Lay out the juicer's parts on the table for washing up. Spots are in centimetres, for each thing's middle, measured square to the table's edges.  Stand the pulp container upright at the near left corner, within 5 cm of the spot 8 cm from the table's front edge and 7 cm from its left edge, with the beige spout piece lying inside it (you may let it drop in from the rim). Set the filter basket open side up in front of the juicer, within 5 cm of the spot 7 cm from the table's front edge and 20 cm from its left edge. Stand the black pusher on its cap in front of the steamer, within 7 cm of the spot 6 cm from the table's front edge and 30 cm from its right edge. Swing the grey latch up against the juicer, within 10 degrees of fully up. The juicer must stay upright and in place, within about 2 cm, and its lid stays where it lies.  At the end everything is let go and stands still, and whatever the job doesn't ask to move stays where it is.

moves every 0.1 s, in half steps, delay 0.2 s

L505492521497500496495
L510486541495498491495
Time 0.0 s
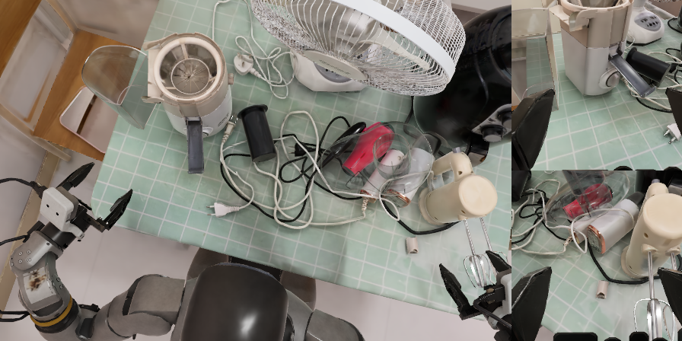C578 R586681250475560576596508526081e563668189 L436681287556528578582494443082e419693221

L517476576489498483486
L520472598485498478488
L524472612482498476483
L524478612478496475489
L525488601477494479487e494442568
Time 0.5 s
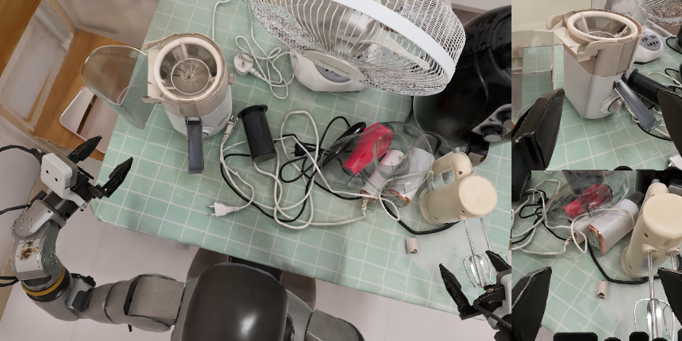C578 R586681250475560576596508526081e563668189 L440674302558524578581484444064e415689236

L524494592475494483491e495434551
L522494582478490491489
L523492575481488497493
L523510563477486505492
L520518556473484510495
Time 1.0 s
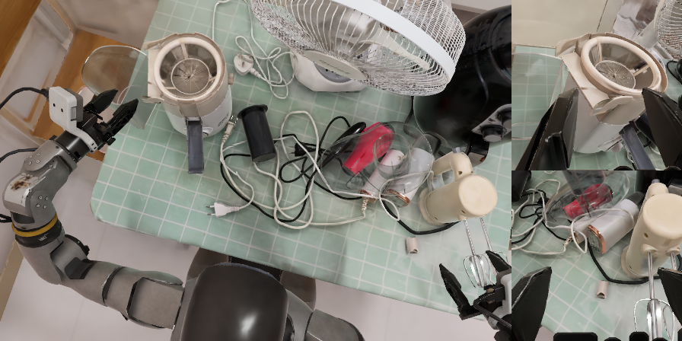C578 R586681250475560576596508526081e563668189 L445671323557529577581467452045e415678252

L519526546471482512494
L514530540472480514500e533488560
L516532538470480517494e543498571
L516536538469480521500
L505526534475482520495
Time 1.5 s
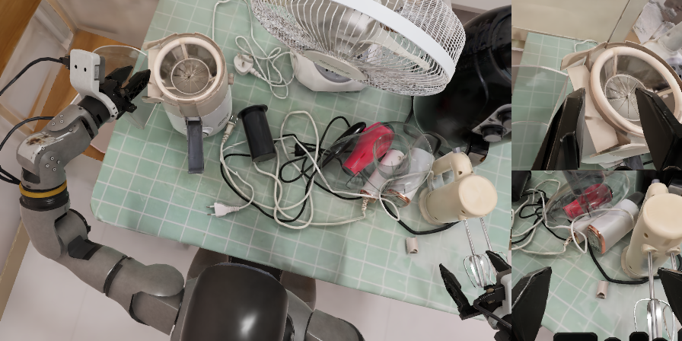C578 R586681250475560576596508526081e563668189 L450672334545545577588465468035e419668262

L508526525478486515500
L500512514487492510500
L499500506497496507500
L496492501
L502486502
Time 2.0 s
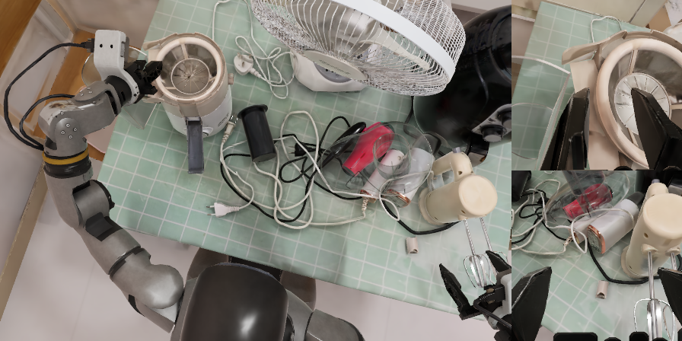C578 R586681250475560576596508526081e563668189 L453679340533562571594471483029e428666273

L504482501
L504480501506502499500
L504486501
L502490502
L500494500
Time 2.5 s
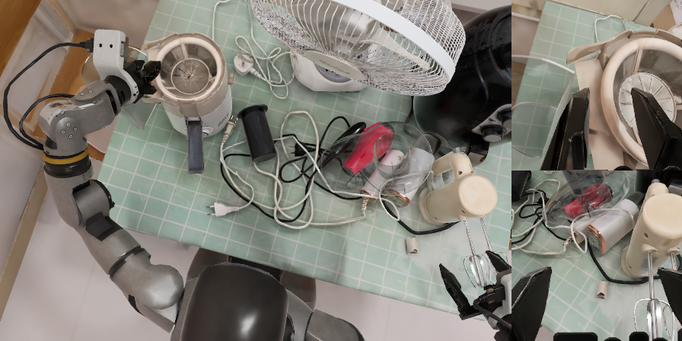C578 R586681250475560576596508526081e563668189 L452678340531562572594472483029e428666273

hold
hold
hold
L503510506
L506518511
L509532517
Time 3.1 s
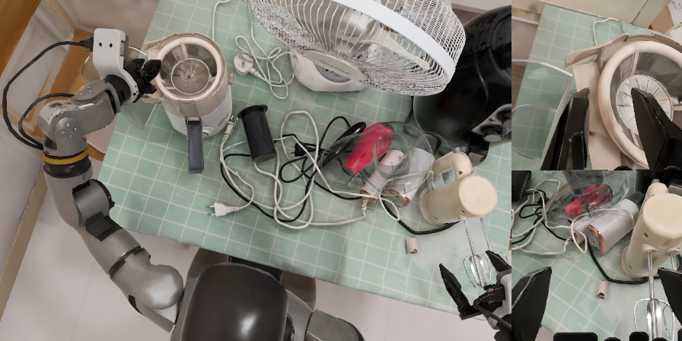C578 R586681250475560576596508526081e563668189 L453677340532562572594472482029e428666273

L513540518
L510534513
L507520509
L505510503500500500470
L504506501500500500470
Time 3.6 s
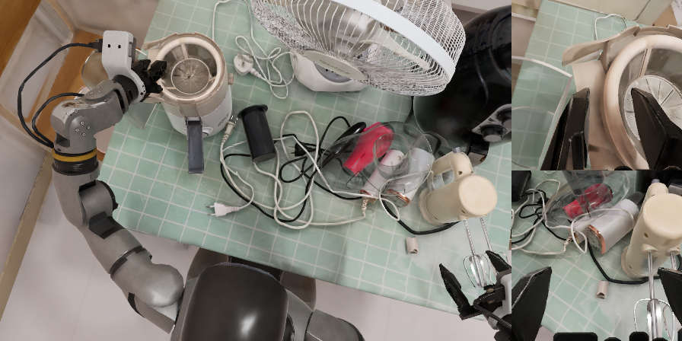C578 R586681250475560576596508526081e563668189 L454684343532562572594472483029e428669274

L502506500498500500484
L500508500498498500488
L500508500498498500488
L500506500498500500488
L500508500
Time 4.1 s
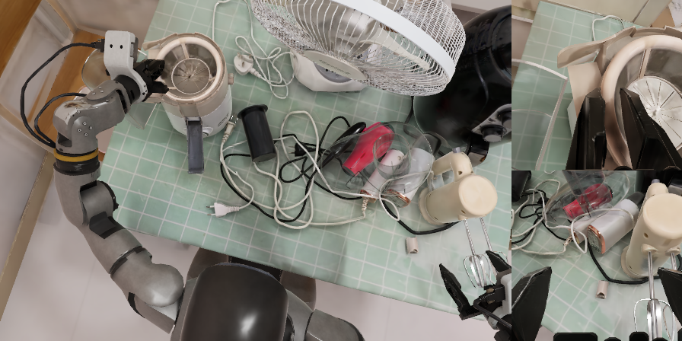C578 R586681250475560576596508526081e563668189 L455683343532561573594471482013e428669274

L500508500
L500506500
L500506498
L500506498
L500506498
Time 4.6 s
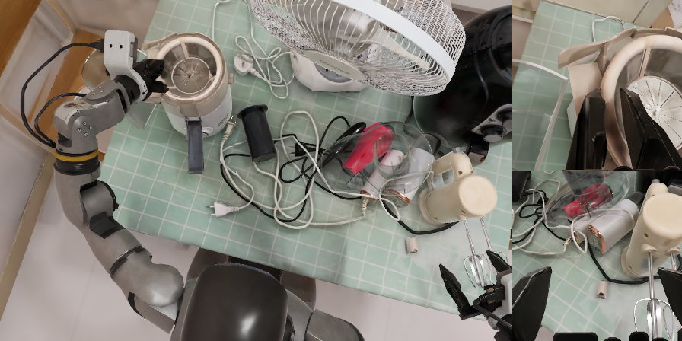C578 R586681250475560576596508526081e563668189 L455684343533561573594471482013e428669274

L500504498
L500504498
L500492498
L500478498500504500490
L501452492500510500490
L501428490505514495490
L502414469514520486490
L500426447519526481490
L507432426527534476490
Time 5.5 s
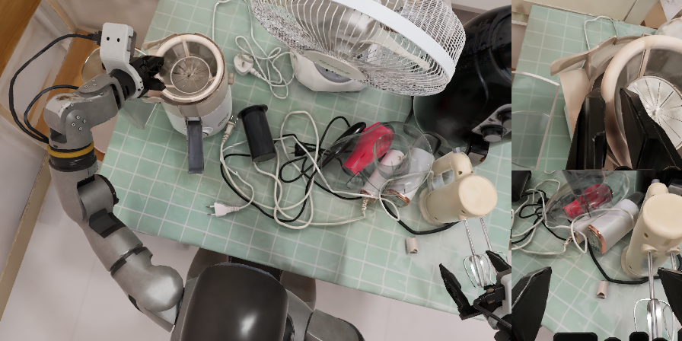C578 R586681250475560576596508526081e563668189 L455677341537562570593471476013e429664274

L522428418532540471490
L520436428531534475490
L520436441529530480490
L511456448524526484490
L500472447521524489490
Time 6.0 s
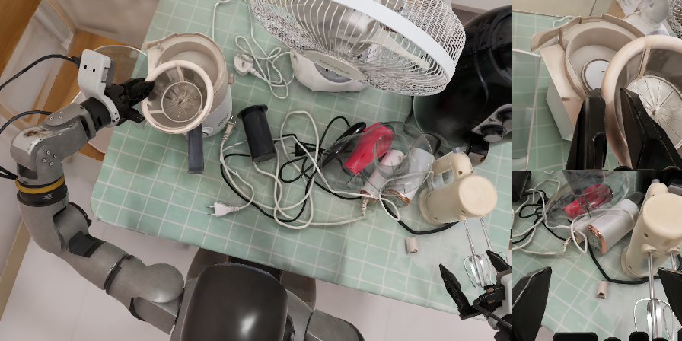C578 R586681250475560576596508526081e563668189 L454672326557550565582464456013e419665262

L491476453521520495490
L490478459520518499490
L481494456517518504490
L473520451509518509490
L464536445508520513490
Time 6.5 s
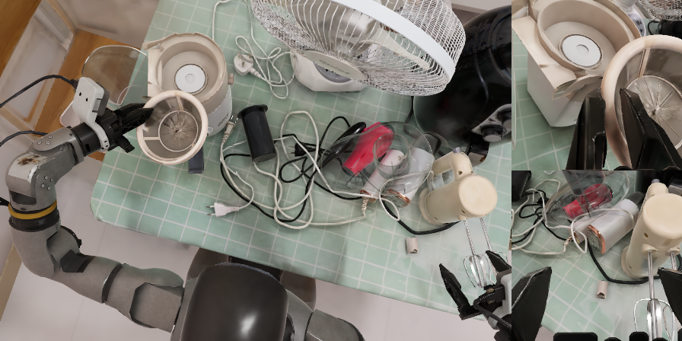C578 R586681250475560576596508526081e563668189 L453676315569546556572462442013e415670253

L461540441508522515490
L458550437509524517490
L458552435511528519490
L457566429509530521490
L459578427507532523490
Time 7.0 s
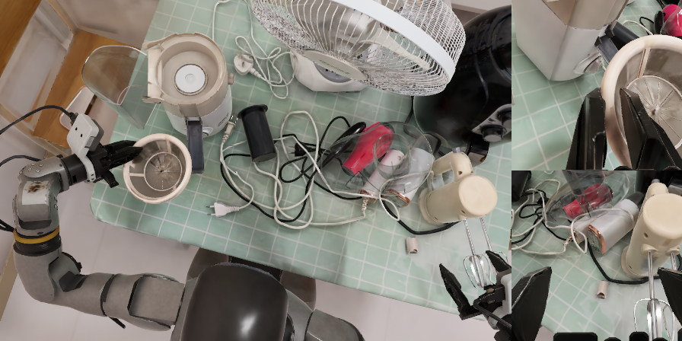C578 R586681250475561576596508526081e563668189 L444691301572554543566464435013e412678243

L488590445507522517490
L517596465506514513490e509526454
L549596489503502506490e514536472
L563592501502494500490
L554570508503494495490
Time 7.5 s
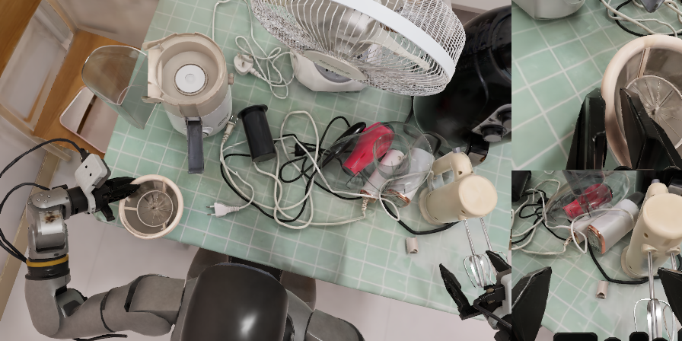C578 R586681250475561576596508526081e563668189 L440713288570562535562471427013e414685230

L535554505
L513530504
L505516503
L500504502502502502519
L498504500500500502519
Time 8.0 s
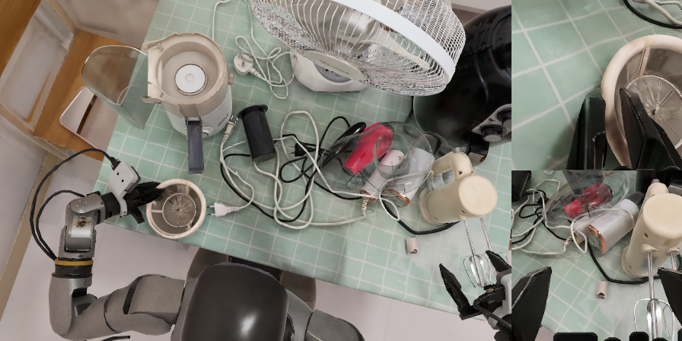C578 R586681250475561576596508526081e563668189 L448726289570560537563470429012e417693228

L498502498500500502515
L498496500
L498494500
L498494500
L498494502
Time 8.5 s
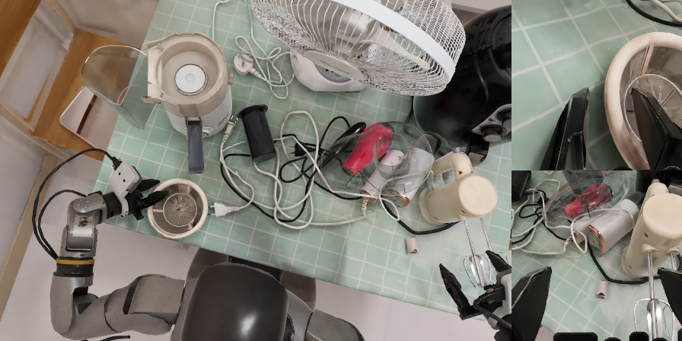C578 R586681250475561576596508526081e563668189 L448727289570561537564470429030e417693228

L498494502
L498496502
hold
hold
hold
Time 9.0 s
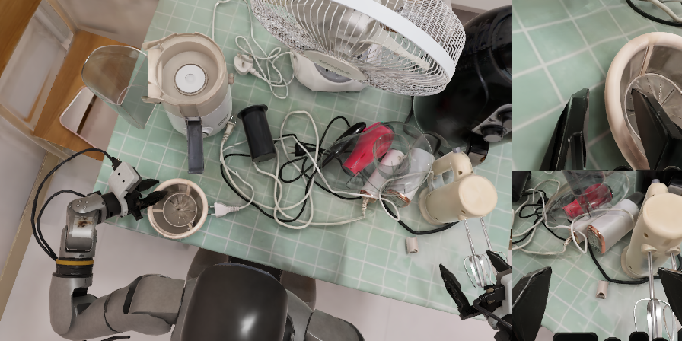C578 R586681250475561576596508526081e563668189 L448727289570561538564471429030e417693228

hold
L500486500508502497500
L498474500513504494500
L513462508525508490500
L529458516534510485500
L554466526544514481490
L572478534548514481490
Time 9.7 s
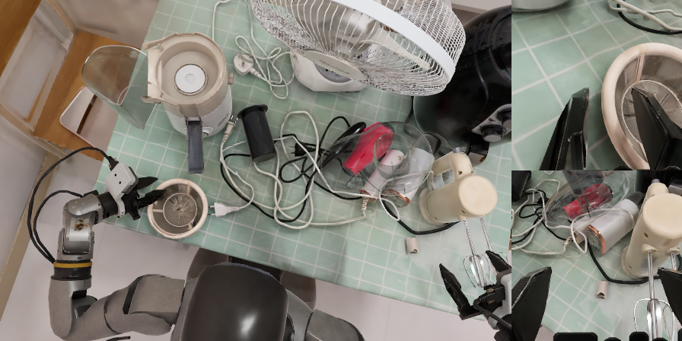C578 R586681250475561576596508526081e563668189 L449723290573555541560476424030e418694227

L582488538542516484488
L580494539534512485493
L572490536519508491491
L565488531507502495494
L544462512500496498500
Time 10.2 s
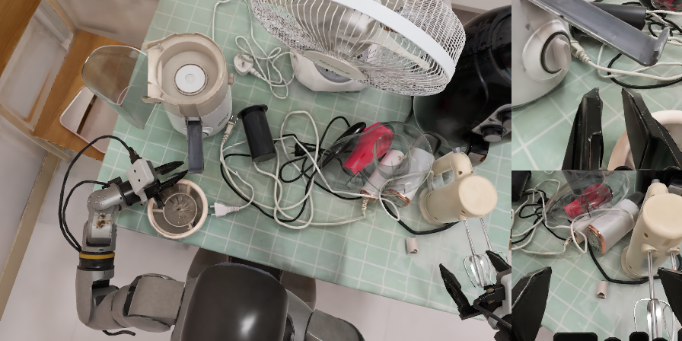C578 R586681250475561576596508526081e563668189 L464717300583530547551495414014e423702231

L527436494500490498500
L517408489501486494500
L510396497503480493500
L506394515503478493500
L505398532501476494500
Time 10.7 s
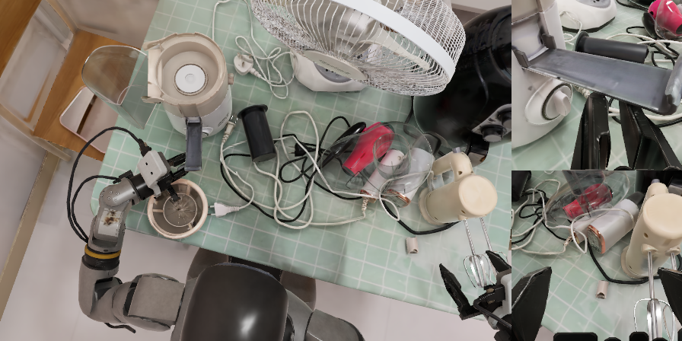C578 R586681250475561576596508526081e563668189 L470705303579527554557497418009e423703236

L501420548499478494500
L498444557497478494500
L496472555495482497500
L499490547493486497500
L499502533494492499500
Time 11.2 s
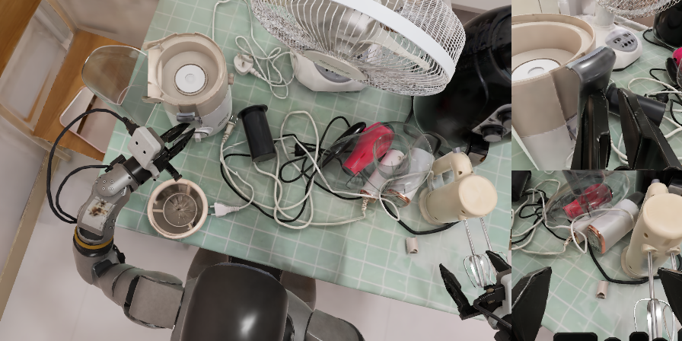C578 R586681250475561576596508526081e563668189 L470684312570521568570499429009e423699250

L499504522496494499500
L500506512
L503504508
L503504506
L501504506
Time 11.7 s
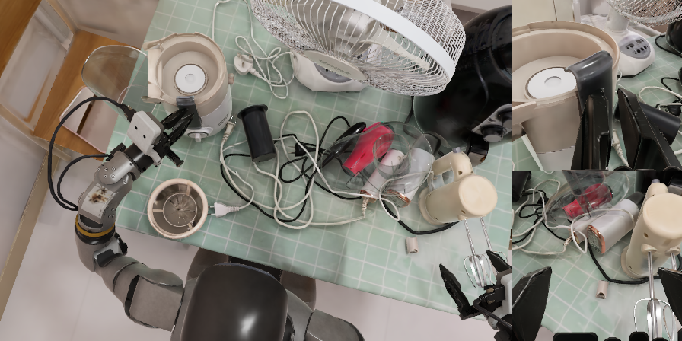C578 R586681250475561576596508526081e563668189 L470683318567521571574496432009e424698255

L501504504
L501504506
L501504504
L501504504
L501504504
L501504504
L499504504
L500504502
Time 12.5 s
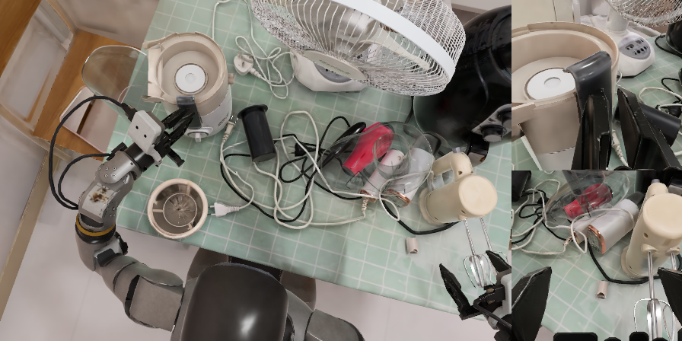C578 R586681250475561576596508526081e563669189 L470683318567521572574497432009e424697255

R489518508504510497500 L493498493
R478534513506520497500 L486492484
R460566516501528496491 L458476486495492505509
R454588517493530495491 L442458488495488507509
R457618510481532493481 L415450512489478510516
R464638501471534494486 L398448533487470510511
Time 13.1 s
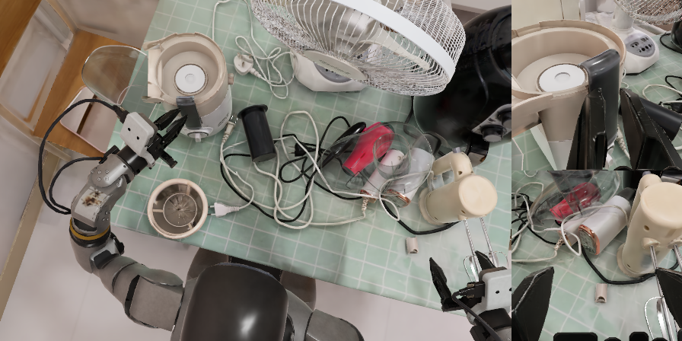C578 R583688252488559580599504512076e559676186 L465680317563524574576497436014e423695255

R484642500469538496483 L381468556481458509512e467414499
R502638502471542494489 L375488569476448503507e478422499
R515604504479536495492 L374514577475438498508
R514576502485528496500 L378530581473434494500
R510538501492514497500 L388542575473436496505
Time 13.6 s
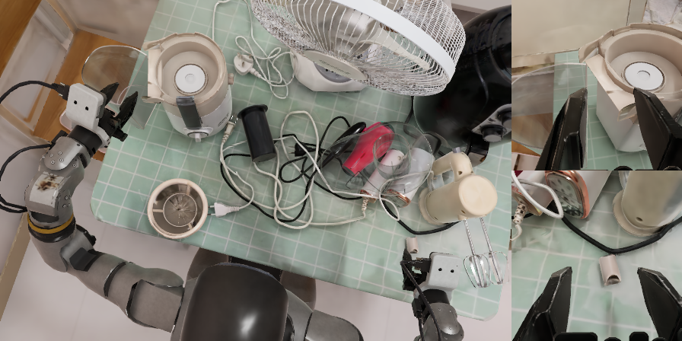C578 R580715253512571569598501481049e552689186 L441672327536537586592499462034e417679256

R504520497496506499500 L391548569471438498500
R500508498 L418544546478454501500
Re503490493 L442536531482468501500
Re503490493 L472526514490486501500
R494500503 L489510506496494501500
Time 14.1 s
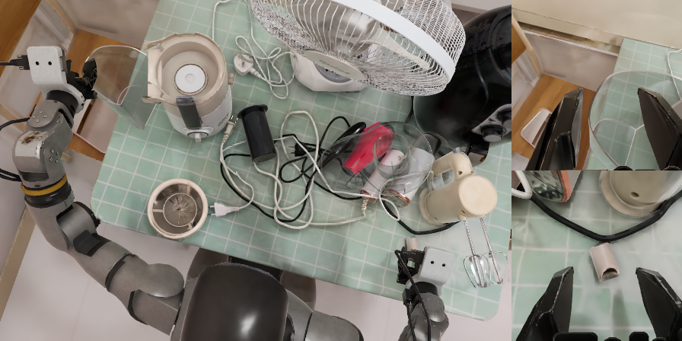C578 R582722253520574565596499472047e551693188 L419678341500550587600492504040e420672264

R495498505
R496500503 L504498501
L506498501
L506496501
L504496501
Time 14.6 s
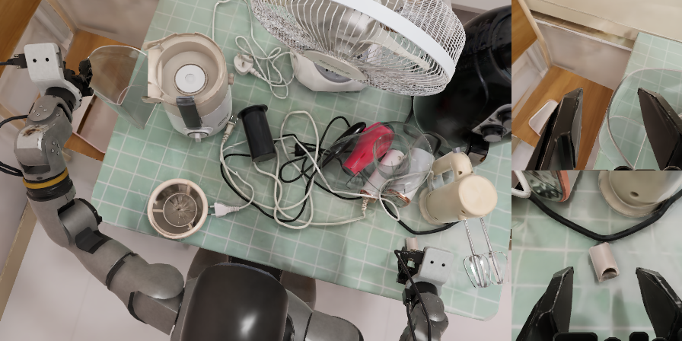C578 R582723254520574565596499472047e551692188 L416680342495553585599493510040e421671266

L504496501
hold
hold
hold
hold
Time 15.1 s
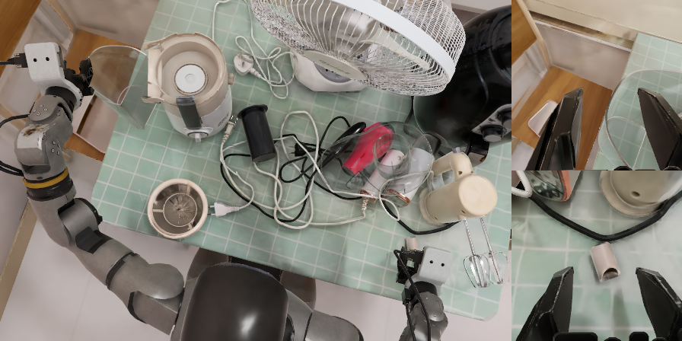C578 R581723254520574565596499473047e551692188 L417680342496553585599493509040e421671266

R503510504 L501510506
R505518509 L501518510
R510532515 L498534516
R517540518 L495546519
R515540518 L494548515
R514536516 L494544511
R510526511 L495530507
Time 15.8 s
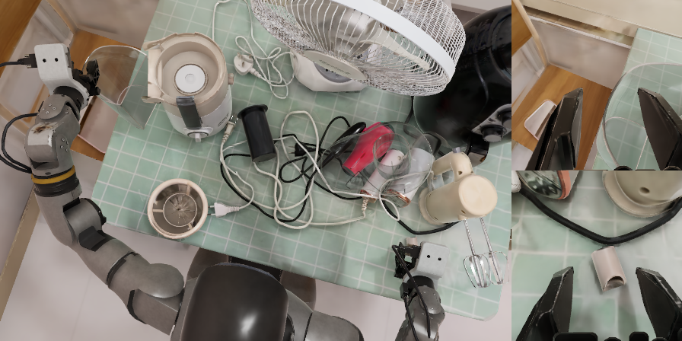C578 R582728257518574565596499473047e551694189 L417687345496553585599493509040e422674266

R509518507 L497514507
R507508503500500498460 L497500505504500501460
R504504501500500498460 L498500502502500500460
R504502501500500498467 L498500500500500500475
R504500499500502498479 L496502499500498500486
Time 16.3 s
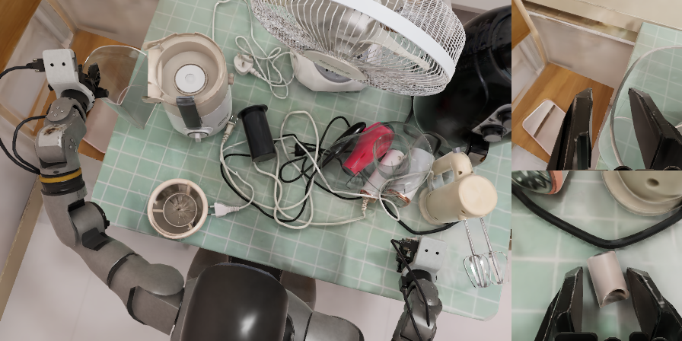C578 R583732259519574565596499473027e552695191 L417692346496553585599493509020e422677266

R504500499500502498479 L496502499500498500486
R504500499500502498479 L496502499500498500486
L498502500
hold
hold
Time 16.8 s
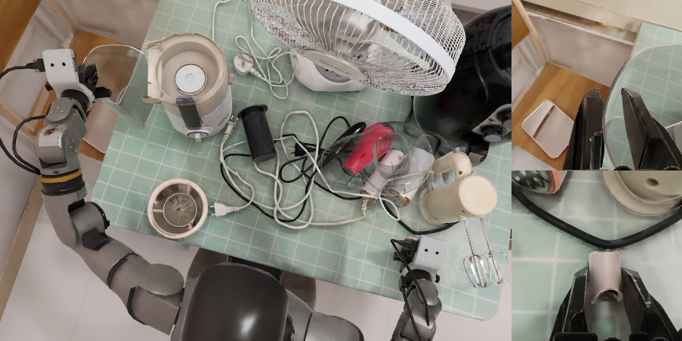C578 R584732259519574564596499473022e552695191 L417692346496553585599493509015e422677266

hold
R499492496 L496494499
R497482490 L493488497
R488462488500496502490 L492474485500502500490
R476448485503494506490 L490460473500506502490
R457442496503484510490 L496454456504514501490
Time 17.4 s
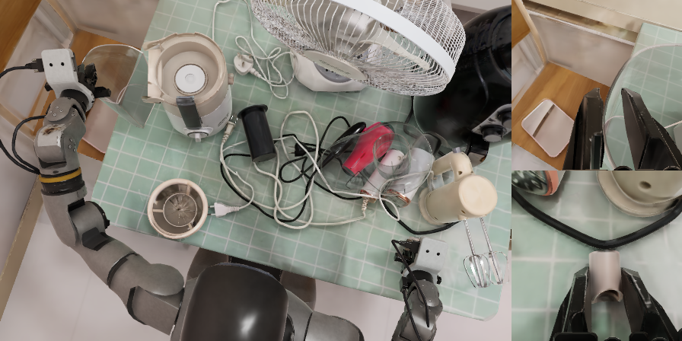C578 R584730258521574564596497472022e552695191 L416692346496554584599493510015e422677265

R438442507506476515490 L506456443506522499490
R418448522507464521490 L509468436506526497490
R404452532510458525490 L516456441512526496490
R389452543510448529490 L517458439512528496490
R377448546511444533490 L515456435512528498490
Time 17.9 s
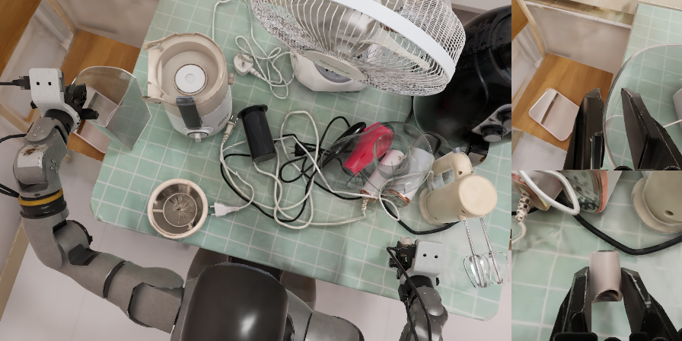C578 R573719258505573568599506487022e554692190 L414691334503557582600494500014e416675256

R377452542509444535490 L510458428512528498490
R380456538507446535490e541478543 L508468420512528498490
R384462533505446534490e541472543 L507472410512530500490
R386458537507448535490 L504480404510530501490
R379452542509448537490 L504484417510526503490
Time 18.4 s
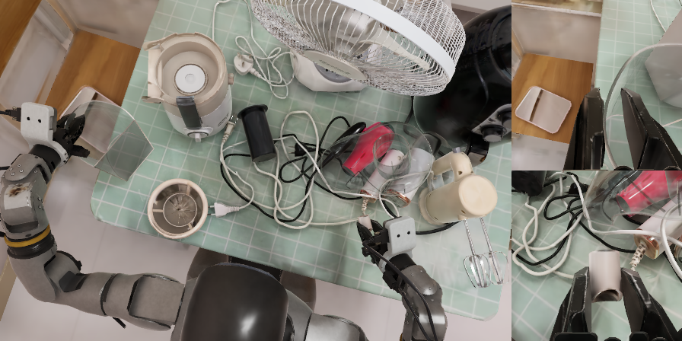C578 R549708269463564567593524528021e562691200 L416689317522556580598491480014e412678242

R376452538507446533490 L504490431510522503490
R377458530504450526490 L506500459508516503490
R384464523503456520490 L503510477505510503490
R385470515506462511490 L503510492505506503490
R384470511507464507490 L501512496
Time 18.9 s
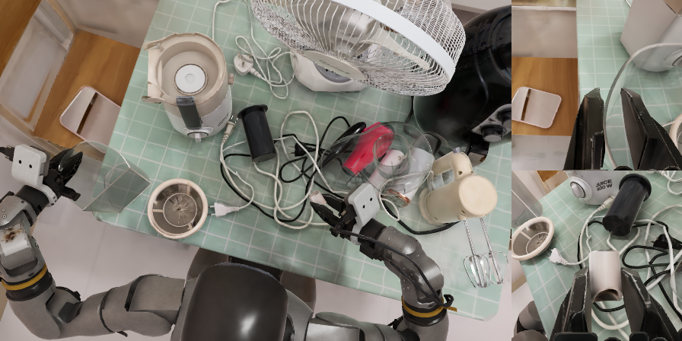C578 R523696279429548552569535563021e568688218 L416690301534552578593491466014e412682229

R384470507508466501490 L504508497
R386468507510466499490 L504504497
R380468508510466497490 L502502498498502500514
R376466512512466496490
R378470512511466494490 L500502498498500500518
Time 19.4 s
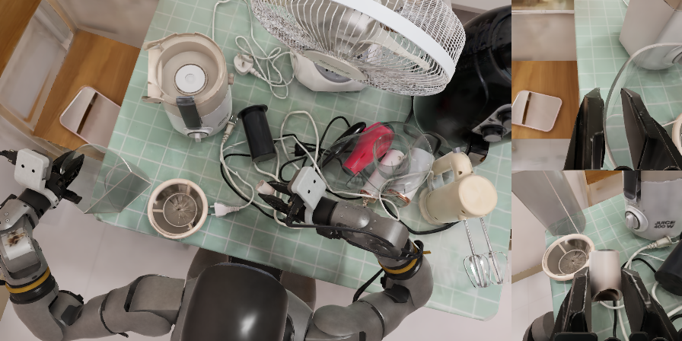C578 R498688282417542536549526583021e563686241 L416691300534551579593493464015e413683227

R389472516513470494490 L500502498498500500509
R388470522515472492490 L499490496498500500505
R380464524517470491490 L499478496
R382468525519472491490 L495452493
R391472526521474493490 L493436491
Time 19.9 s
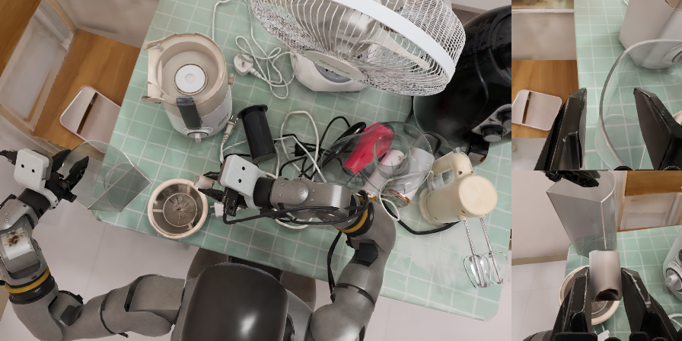C578 R471679284411542517524513596021e547679261 L416691300534551579593493464034e413682227

R393484526527480492490 L477432493
R391490526535484491490 L461436498
R391500526543488488490 L440452507
R391506526549490487490 L429464512
R399510525551492488490 L441478511
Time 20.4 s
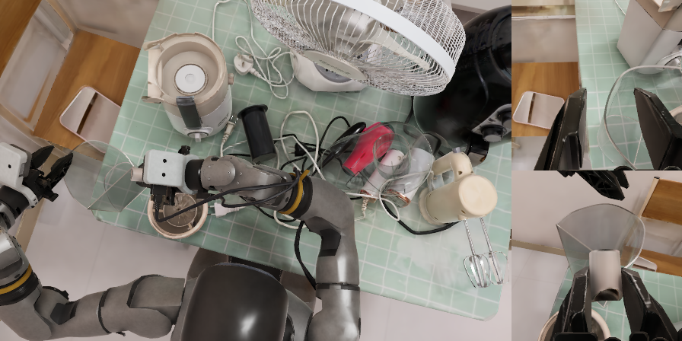C578 R445675287412546508505493600021e526667269 L413679299535553577592493463034e411674230

R406510524549494489490 L454488507
R439504527535498493490 L476496502
R462500520524500497490 L488500502
R489494520512502500490
R495494509506502499490
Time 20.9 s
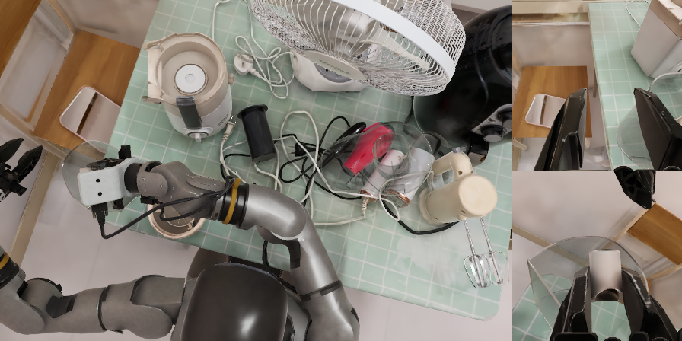C578 R425678289415550516496463593021e508661265 L403675301535551579593493464034e411668233

R499492504
R498494502
R498494502
R498494502
R498494500
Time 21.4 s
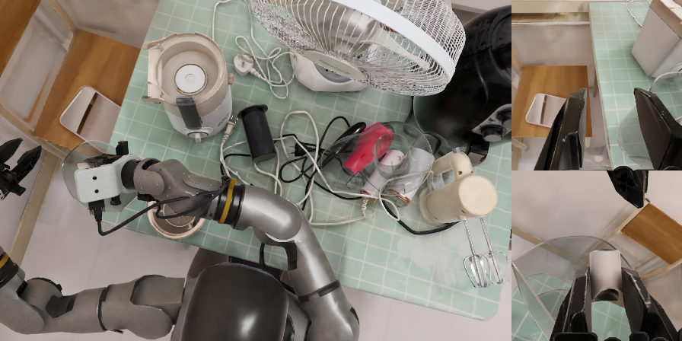C578 R424678291415550519497460591021e506660264 L402675301535551579593493464034e411668233

R498496498
hold
hold
hold
R500500500500498502516
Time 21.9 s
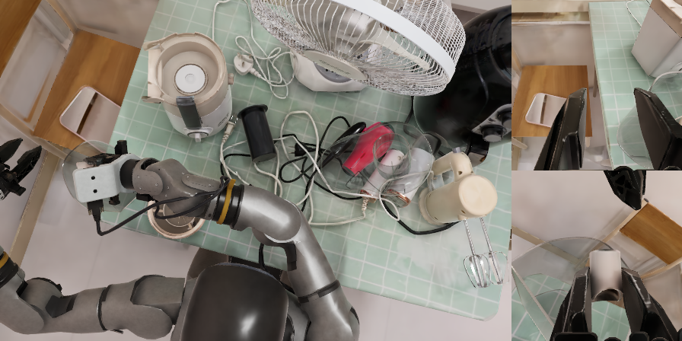C578 R424678291415550519497459591021e506660264 L402675301535551579593493464034e411668233

R500500500500498502516
R500500500500500500513
hold
R502502502
hold
hold
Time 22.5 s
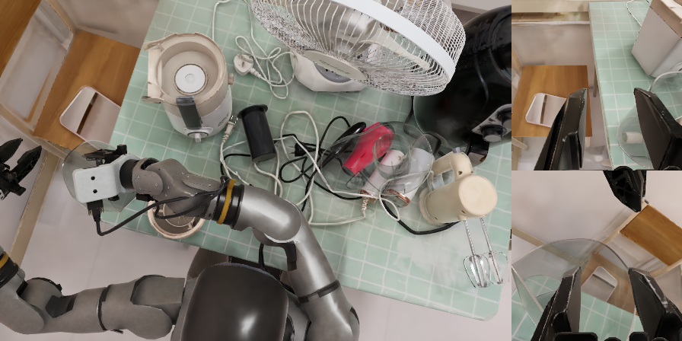C578 R424677291415549519496459591036e506660264 L402675301535551579593493464034e411668233

hold
hold
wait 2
R521496507508490497505
R540492512513482494505
R578488523529468488514
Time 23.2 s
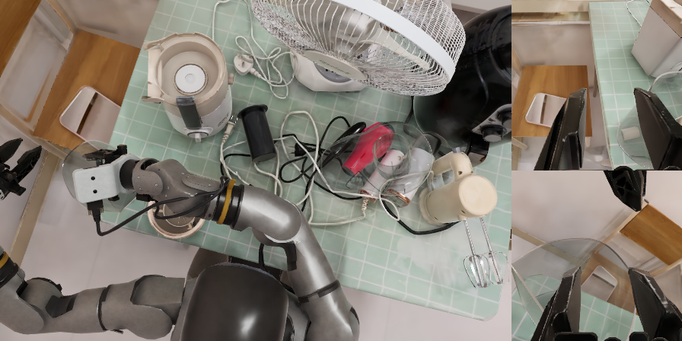C578 R424677291415550519496459591037e508660265 L402675301535551579593493464034e411668233

R598488520538456482512
R612500520549452473516
R617512525554454470510
R618530533560464465513
R619542537564470464508
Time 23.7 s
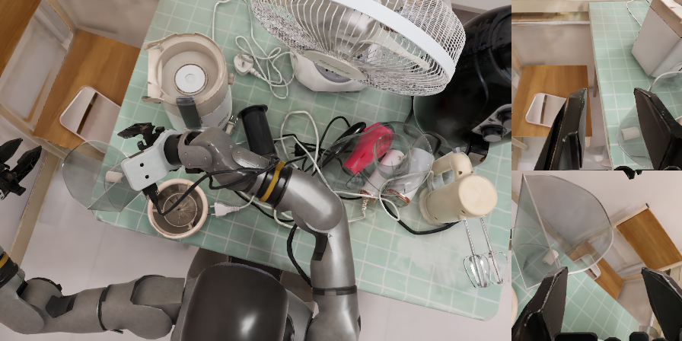C578 R444675299417555512471441575059e523658268 L402675301535551579593493464034e411668233

R612552536563472462509
R606558535559472461506
R595566527548468459505
R591568525540468456500
R586576524531466451500
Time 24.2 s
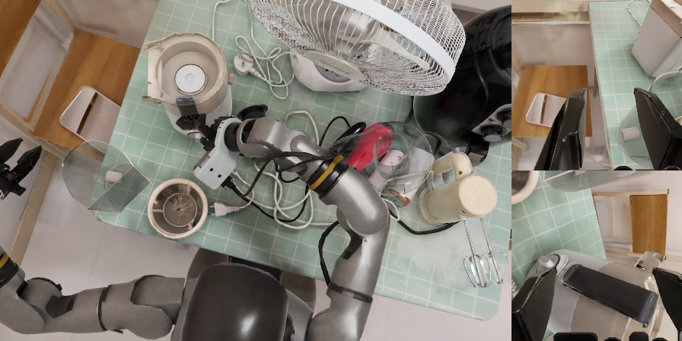C578 R470684308430568523441427536074e539659267 L402675301535551579593493464034e411668233

R588580523527466450500
R586582522525468450500
R584578518523468450500
R579576517521470452500
R575572517519472453500
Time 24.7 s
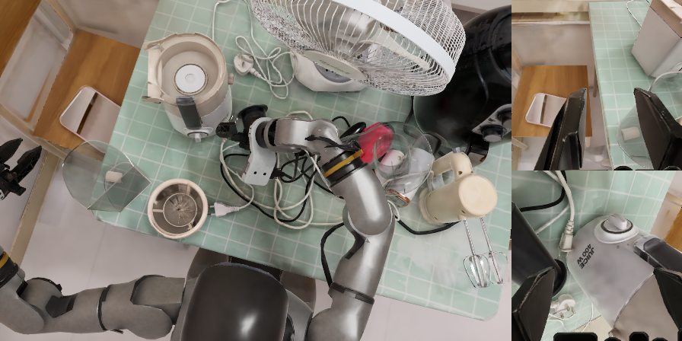C578 R489700313450583526415448502075e541661267 L402675301535551579593493464034e411668233

R559552516515480463500
R544540512510486472500
R525520508506494485500
R513510504503496493500
R504502501
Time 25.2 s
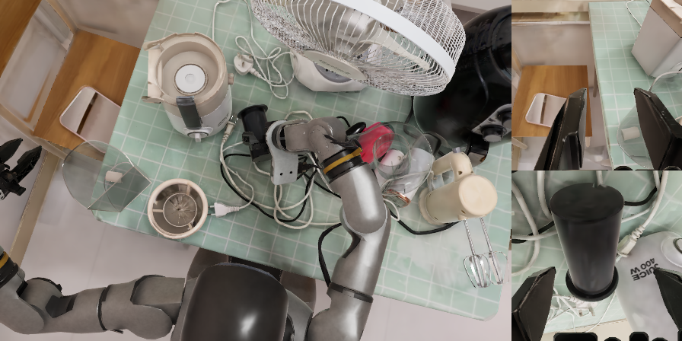C578 R501712316468590530406472482075e540661267 L402675301535551579593493464034e411668233

hold
hold
hold
R501512506
R497522510
R494538515502502500500
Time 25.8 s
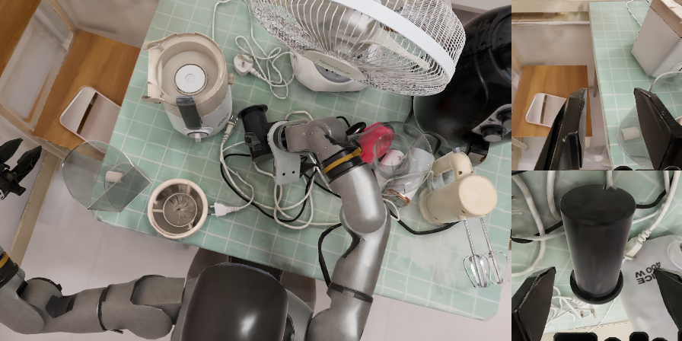C578 R502713316469590530406474480075e539662267 L402675301535551579593493464034e411668233

R493548519
R491550520504504499495
R491546522504502497495
R494532517504502497495
R498524512
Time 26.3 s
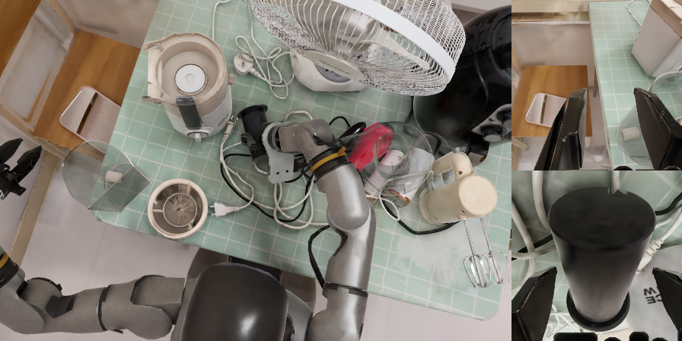C578 R499722318468590530406473481072e534666268 L402675301535551579593493464034e411668233

R506510511502502500460
R505508505500502500460
R504504501500502498460
R504502499499500496460
R502502500500500498460
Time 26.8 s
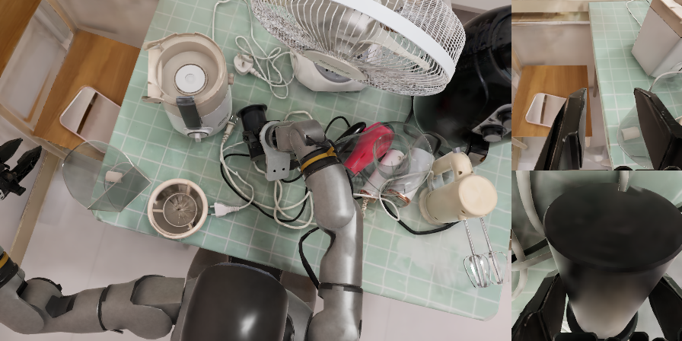C578 R498725320468589532406473481056e530668269 L402675301535551579593493464034e411668233

hold
hold
hold
hold
R502490498
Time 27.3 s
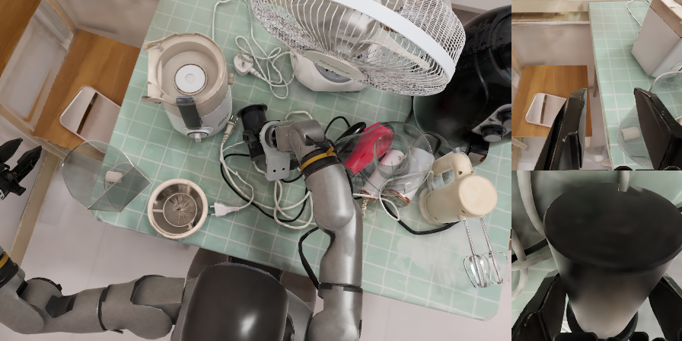C578 R498726320468589532406473481056e530668269 L402675301535551579593493464034e411668233

R501476496
R503448492498502502490
R497424490499502510490
R493424483496508525490
R490440471491514536490
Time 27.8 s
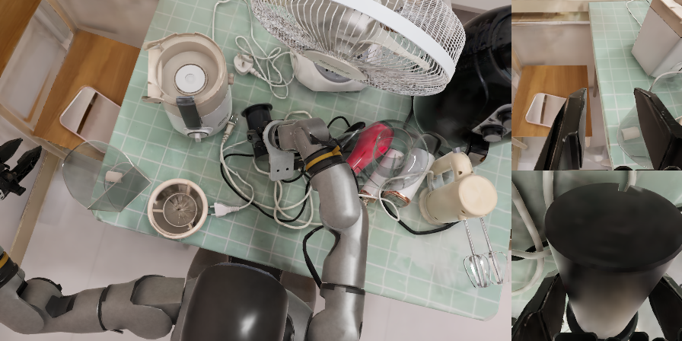C578 R501721320472591532404476483056e533666268 L402675301535551579593493464034e411668233

R495454466485526553490
R494462460483530563490
R492456459483538575490
R492452457483540579490
R492448459485540579490
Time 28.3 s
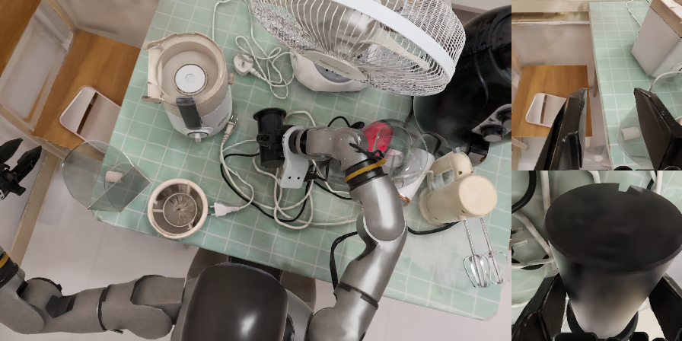C578 R506714313453583529414450505056e549668262 L402675301535551579593493464034e411668233

R493448463487538575490
R495444468489538574490
R501444467488538572490
R513444462487536575490e534532416
R522444454487534579490e529528409
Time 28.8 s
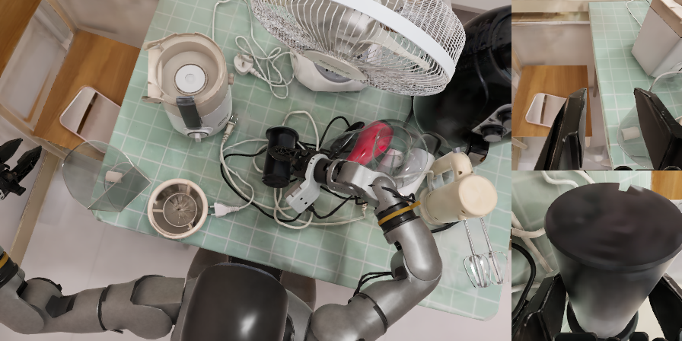C578 R508711303427558537455419538056e565676246 L402675301535551579593493464034e411668233

R530446453487532579490
R534442455491530576490
R533446453491528578490
R537452450489530576490
R539454450489530576490
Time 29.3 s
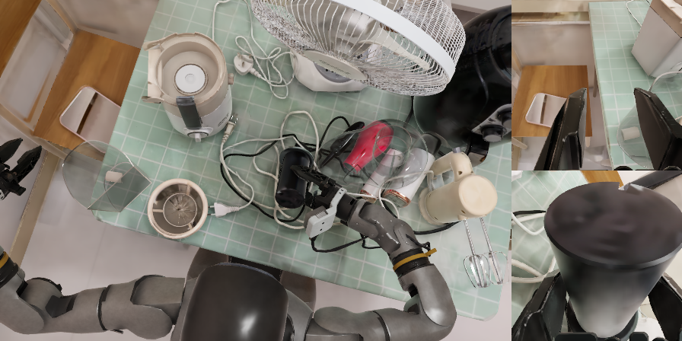C578 R515707291418523552513418556056e570682227 L402675301535551579593493464034e411668233

R541456449489530576490
R547460447487532577490
R557466445483534575490
R563478446476540560490e488490429
R565492450470542547490e490470431
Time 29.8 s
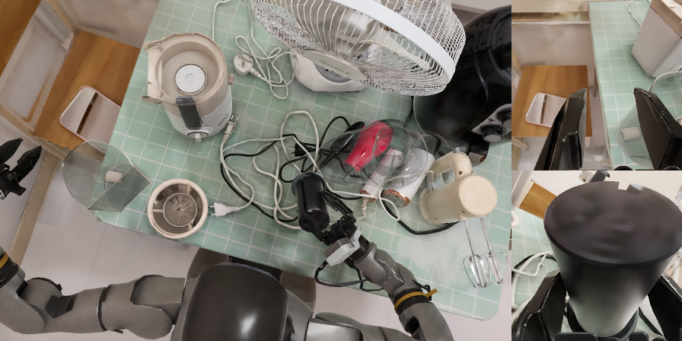C578 R524702279430489570565448556056e570682213 L402675301535551579593493464034e411668233

R568502456464548530490
R569508460459550520490
R574522453448554516490
R578528452442558517490
R576530452444558516490
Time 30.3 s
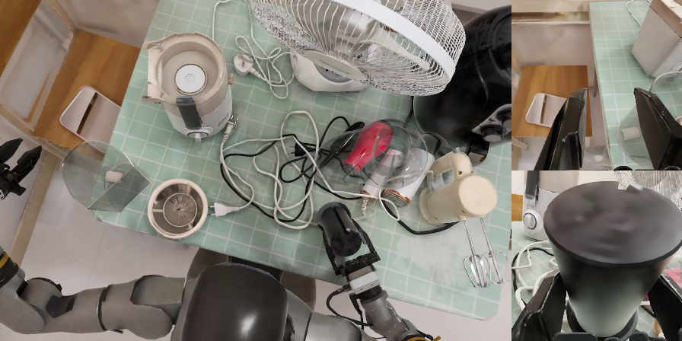C578 R539706266461499592591483538056e568673201 L402675301535551579593493464034e411668233

R572530455446556516490
R559532461455546513490
R547536465463538511490
R529536476477526509490
R515538480485516506490
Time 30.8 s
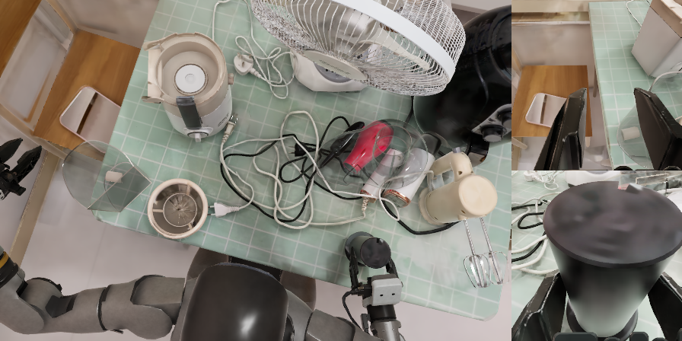C578 R555713257495534594600499506056e569659204 L402675301535551579593493464034e411668233

R504532485490508503490
R502526488492504501490
R498516488492502501490
R498510488494502503490
R498508488494502503490
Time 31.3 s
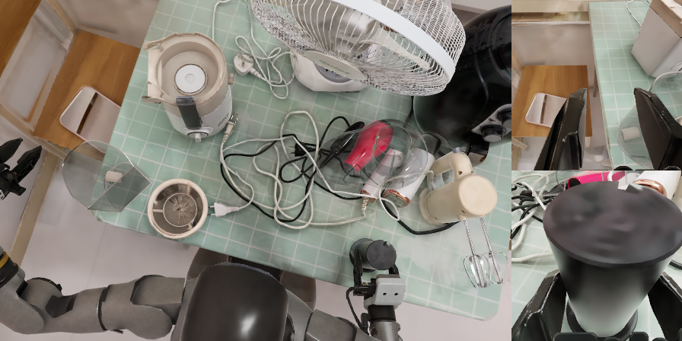C578 R558718255502540592600501497056e569660202 L402675301535551579593493464034e411668233

R499506490
R499506490
R497502494
hold
hold
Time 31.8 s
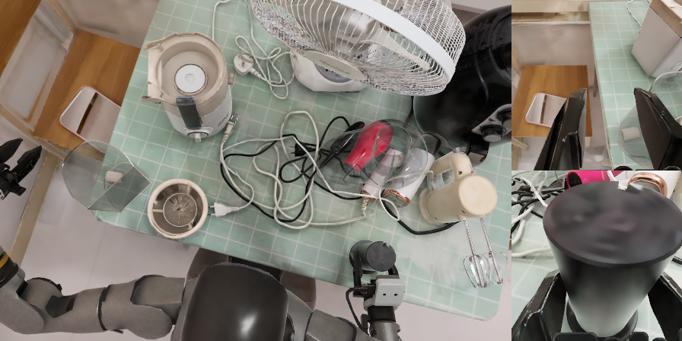C578 R558719254502541591600502497056e569660201 L402675301535551579593493464034e411668233

hold
hold
R500500500500500500522
R500500500500500500522
R500500500500500500519
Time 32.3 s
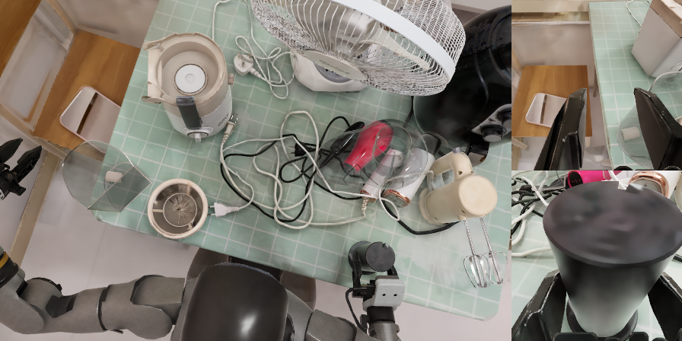C578 R558719254502542591600502496057e569660201 L402675301535551579593493464034e411668233

hold
hold
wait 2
R500492486
R500484472
R495466454
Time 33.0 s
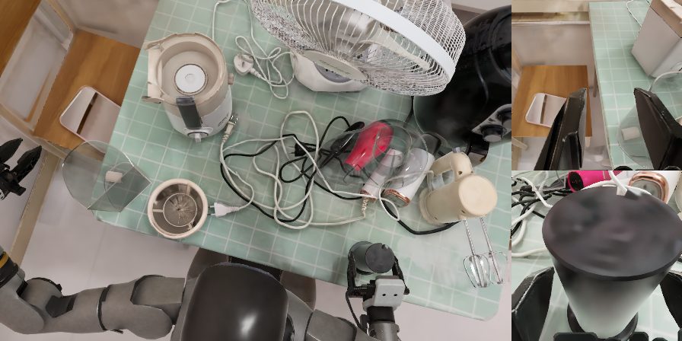C578 R558719253503542591600503496077e569660202 L402675301535551579593493464034e411668233

R494456446
R492458457504496501500
R492468471506496501500
R494482487504496499500
R495492495
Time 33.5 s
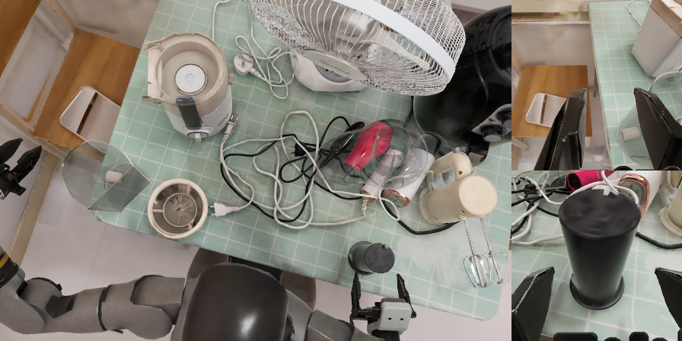C578 R558713243504543590600502495077e569655204 L402675301535551579593493464034e411668233

R496498499
hold
R497500496
R497502496
hold
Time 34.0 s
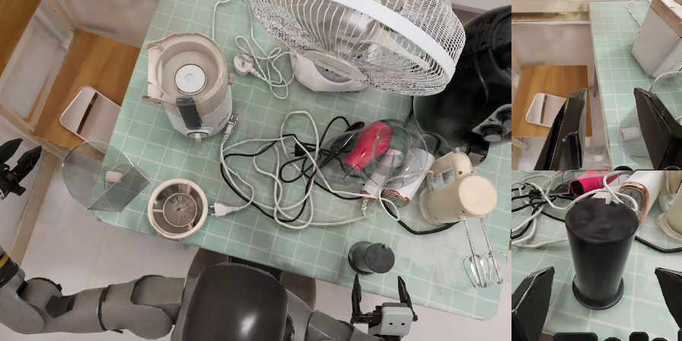C578 R558711243503542591600502496077e569655205 L402675301535551579593493464034e411668233

hold
hold
hold
hold
hold
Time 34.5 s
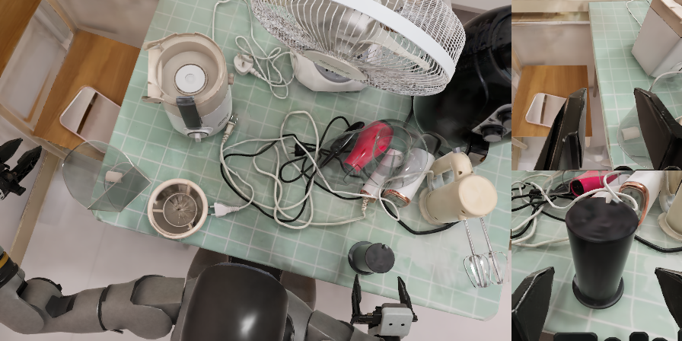C578 R558711242503542591600501496077e569655205 L402675301535551579593493464034e411668233

hold
hold
hold
hold
hold
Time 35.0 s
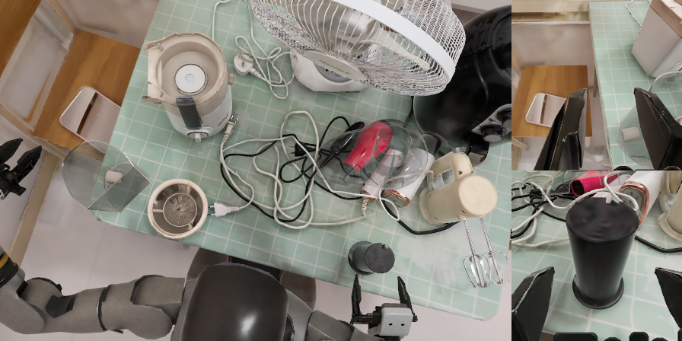C578 R558711242503542591600501496077e569655204 L402675301535551579593493464034e411668233

hold
hold
hold
hold
hold
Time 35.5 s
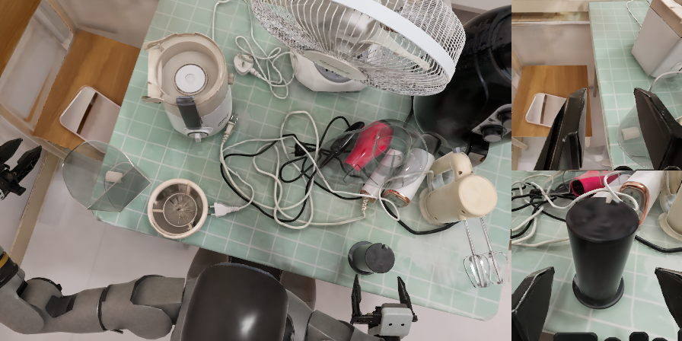C578 R558711242503542591600501496077e569655204 L402675301535551579593493464034e411668233

done
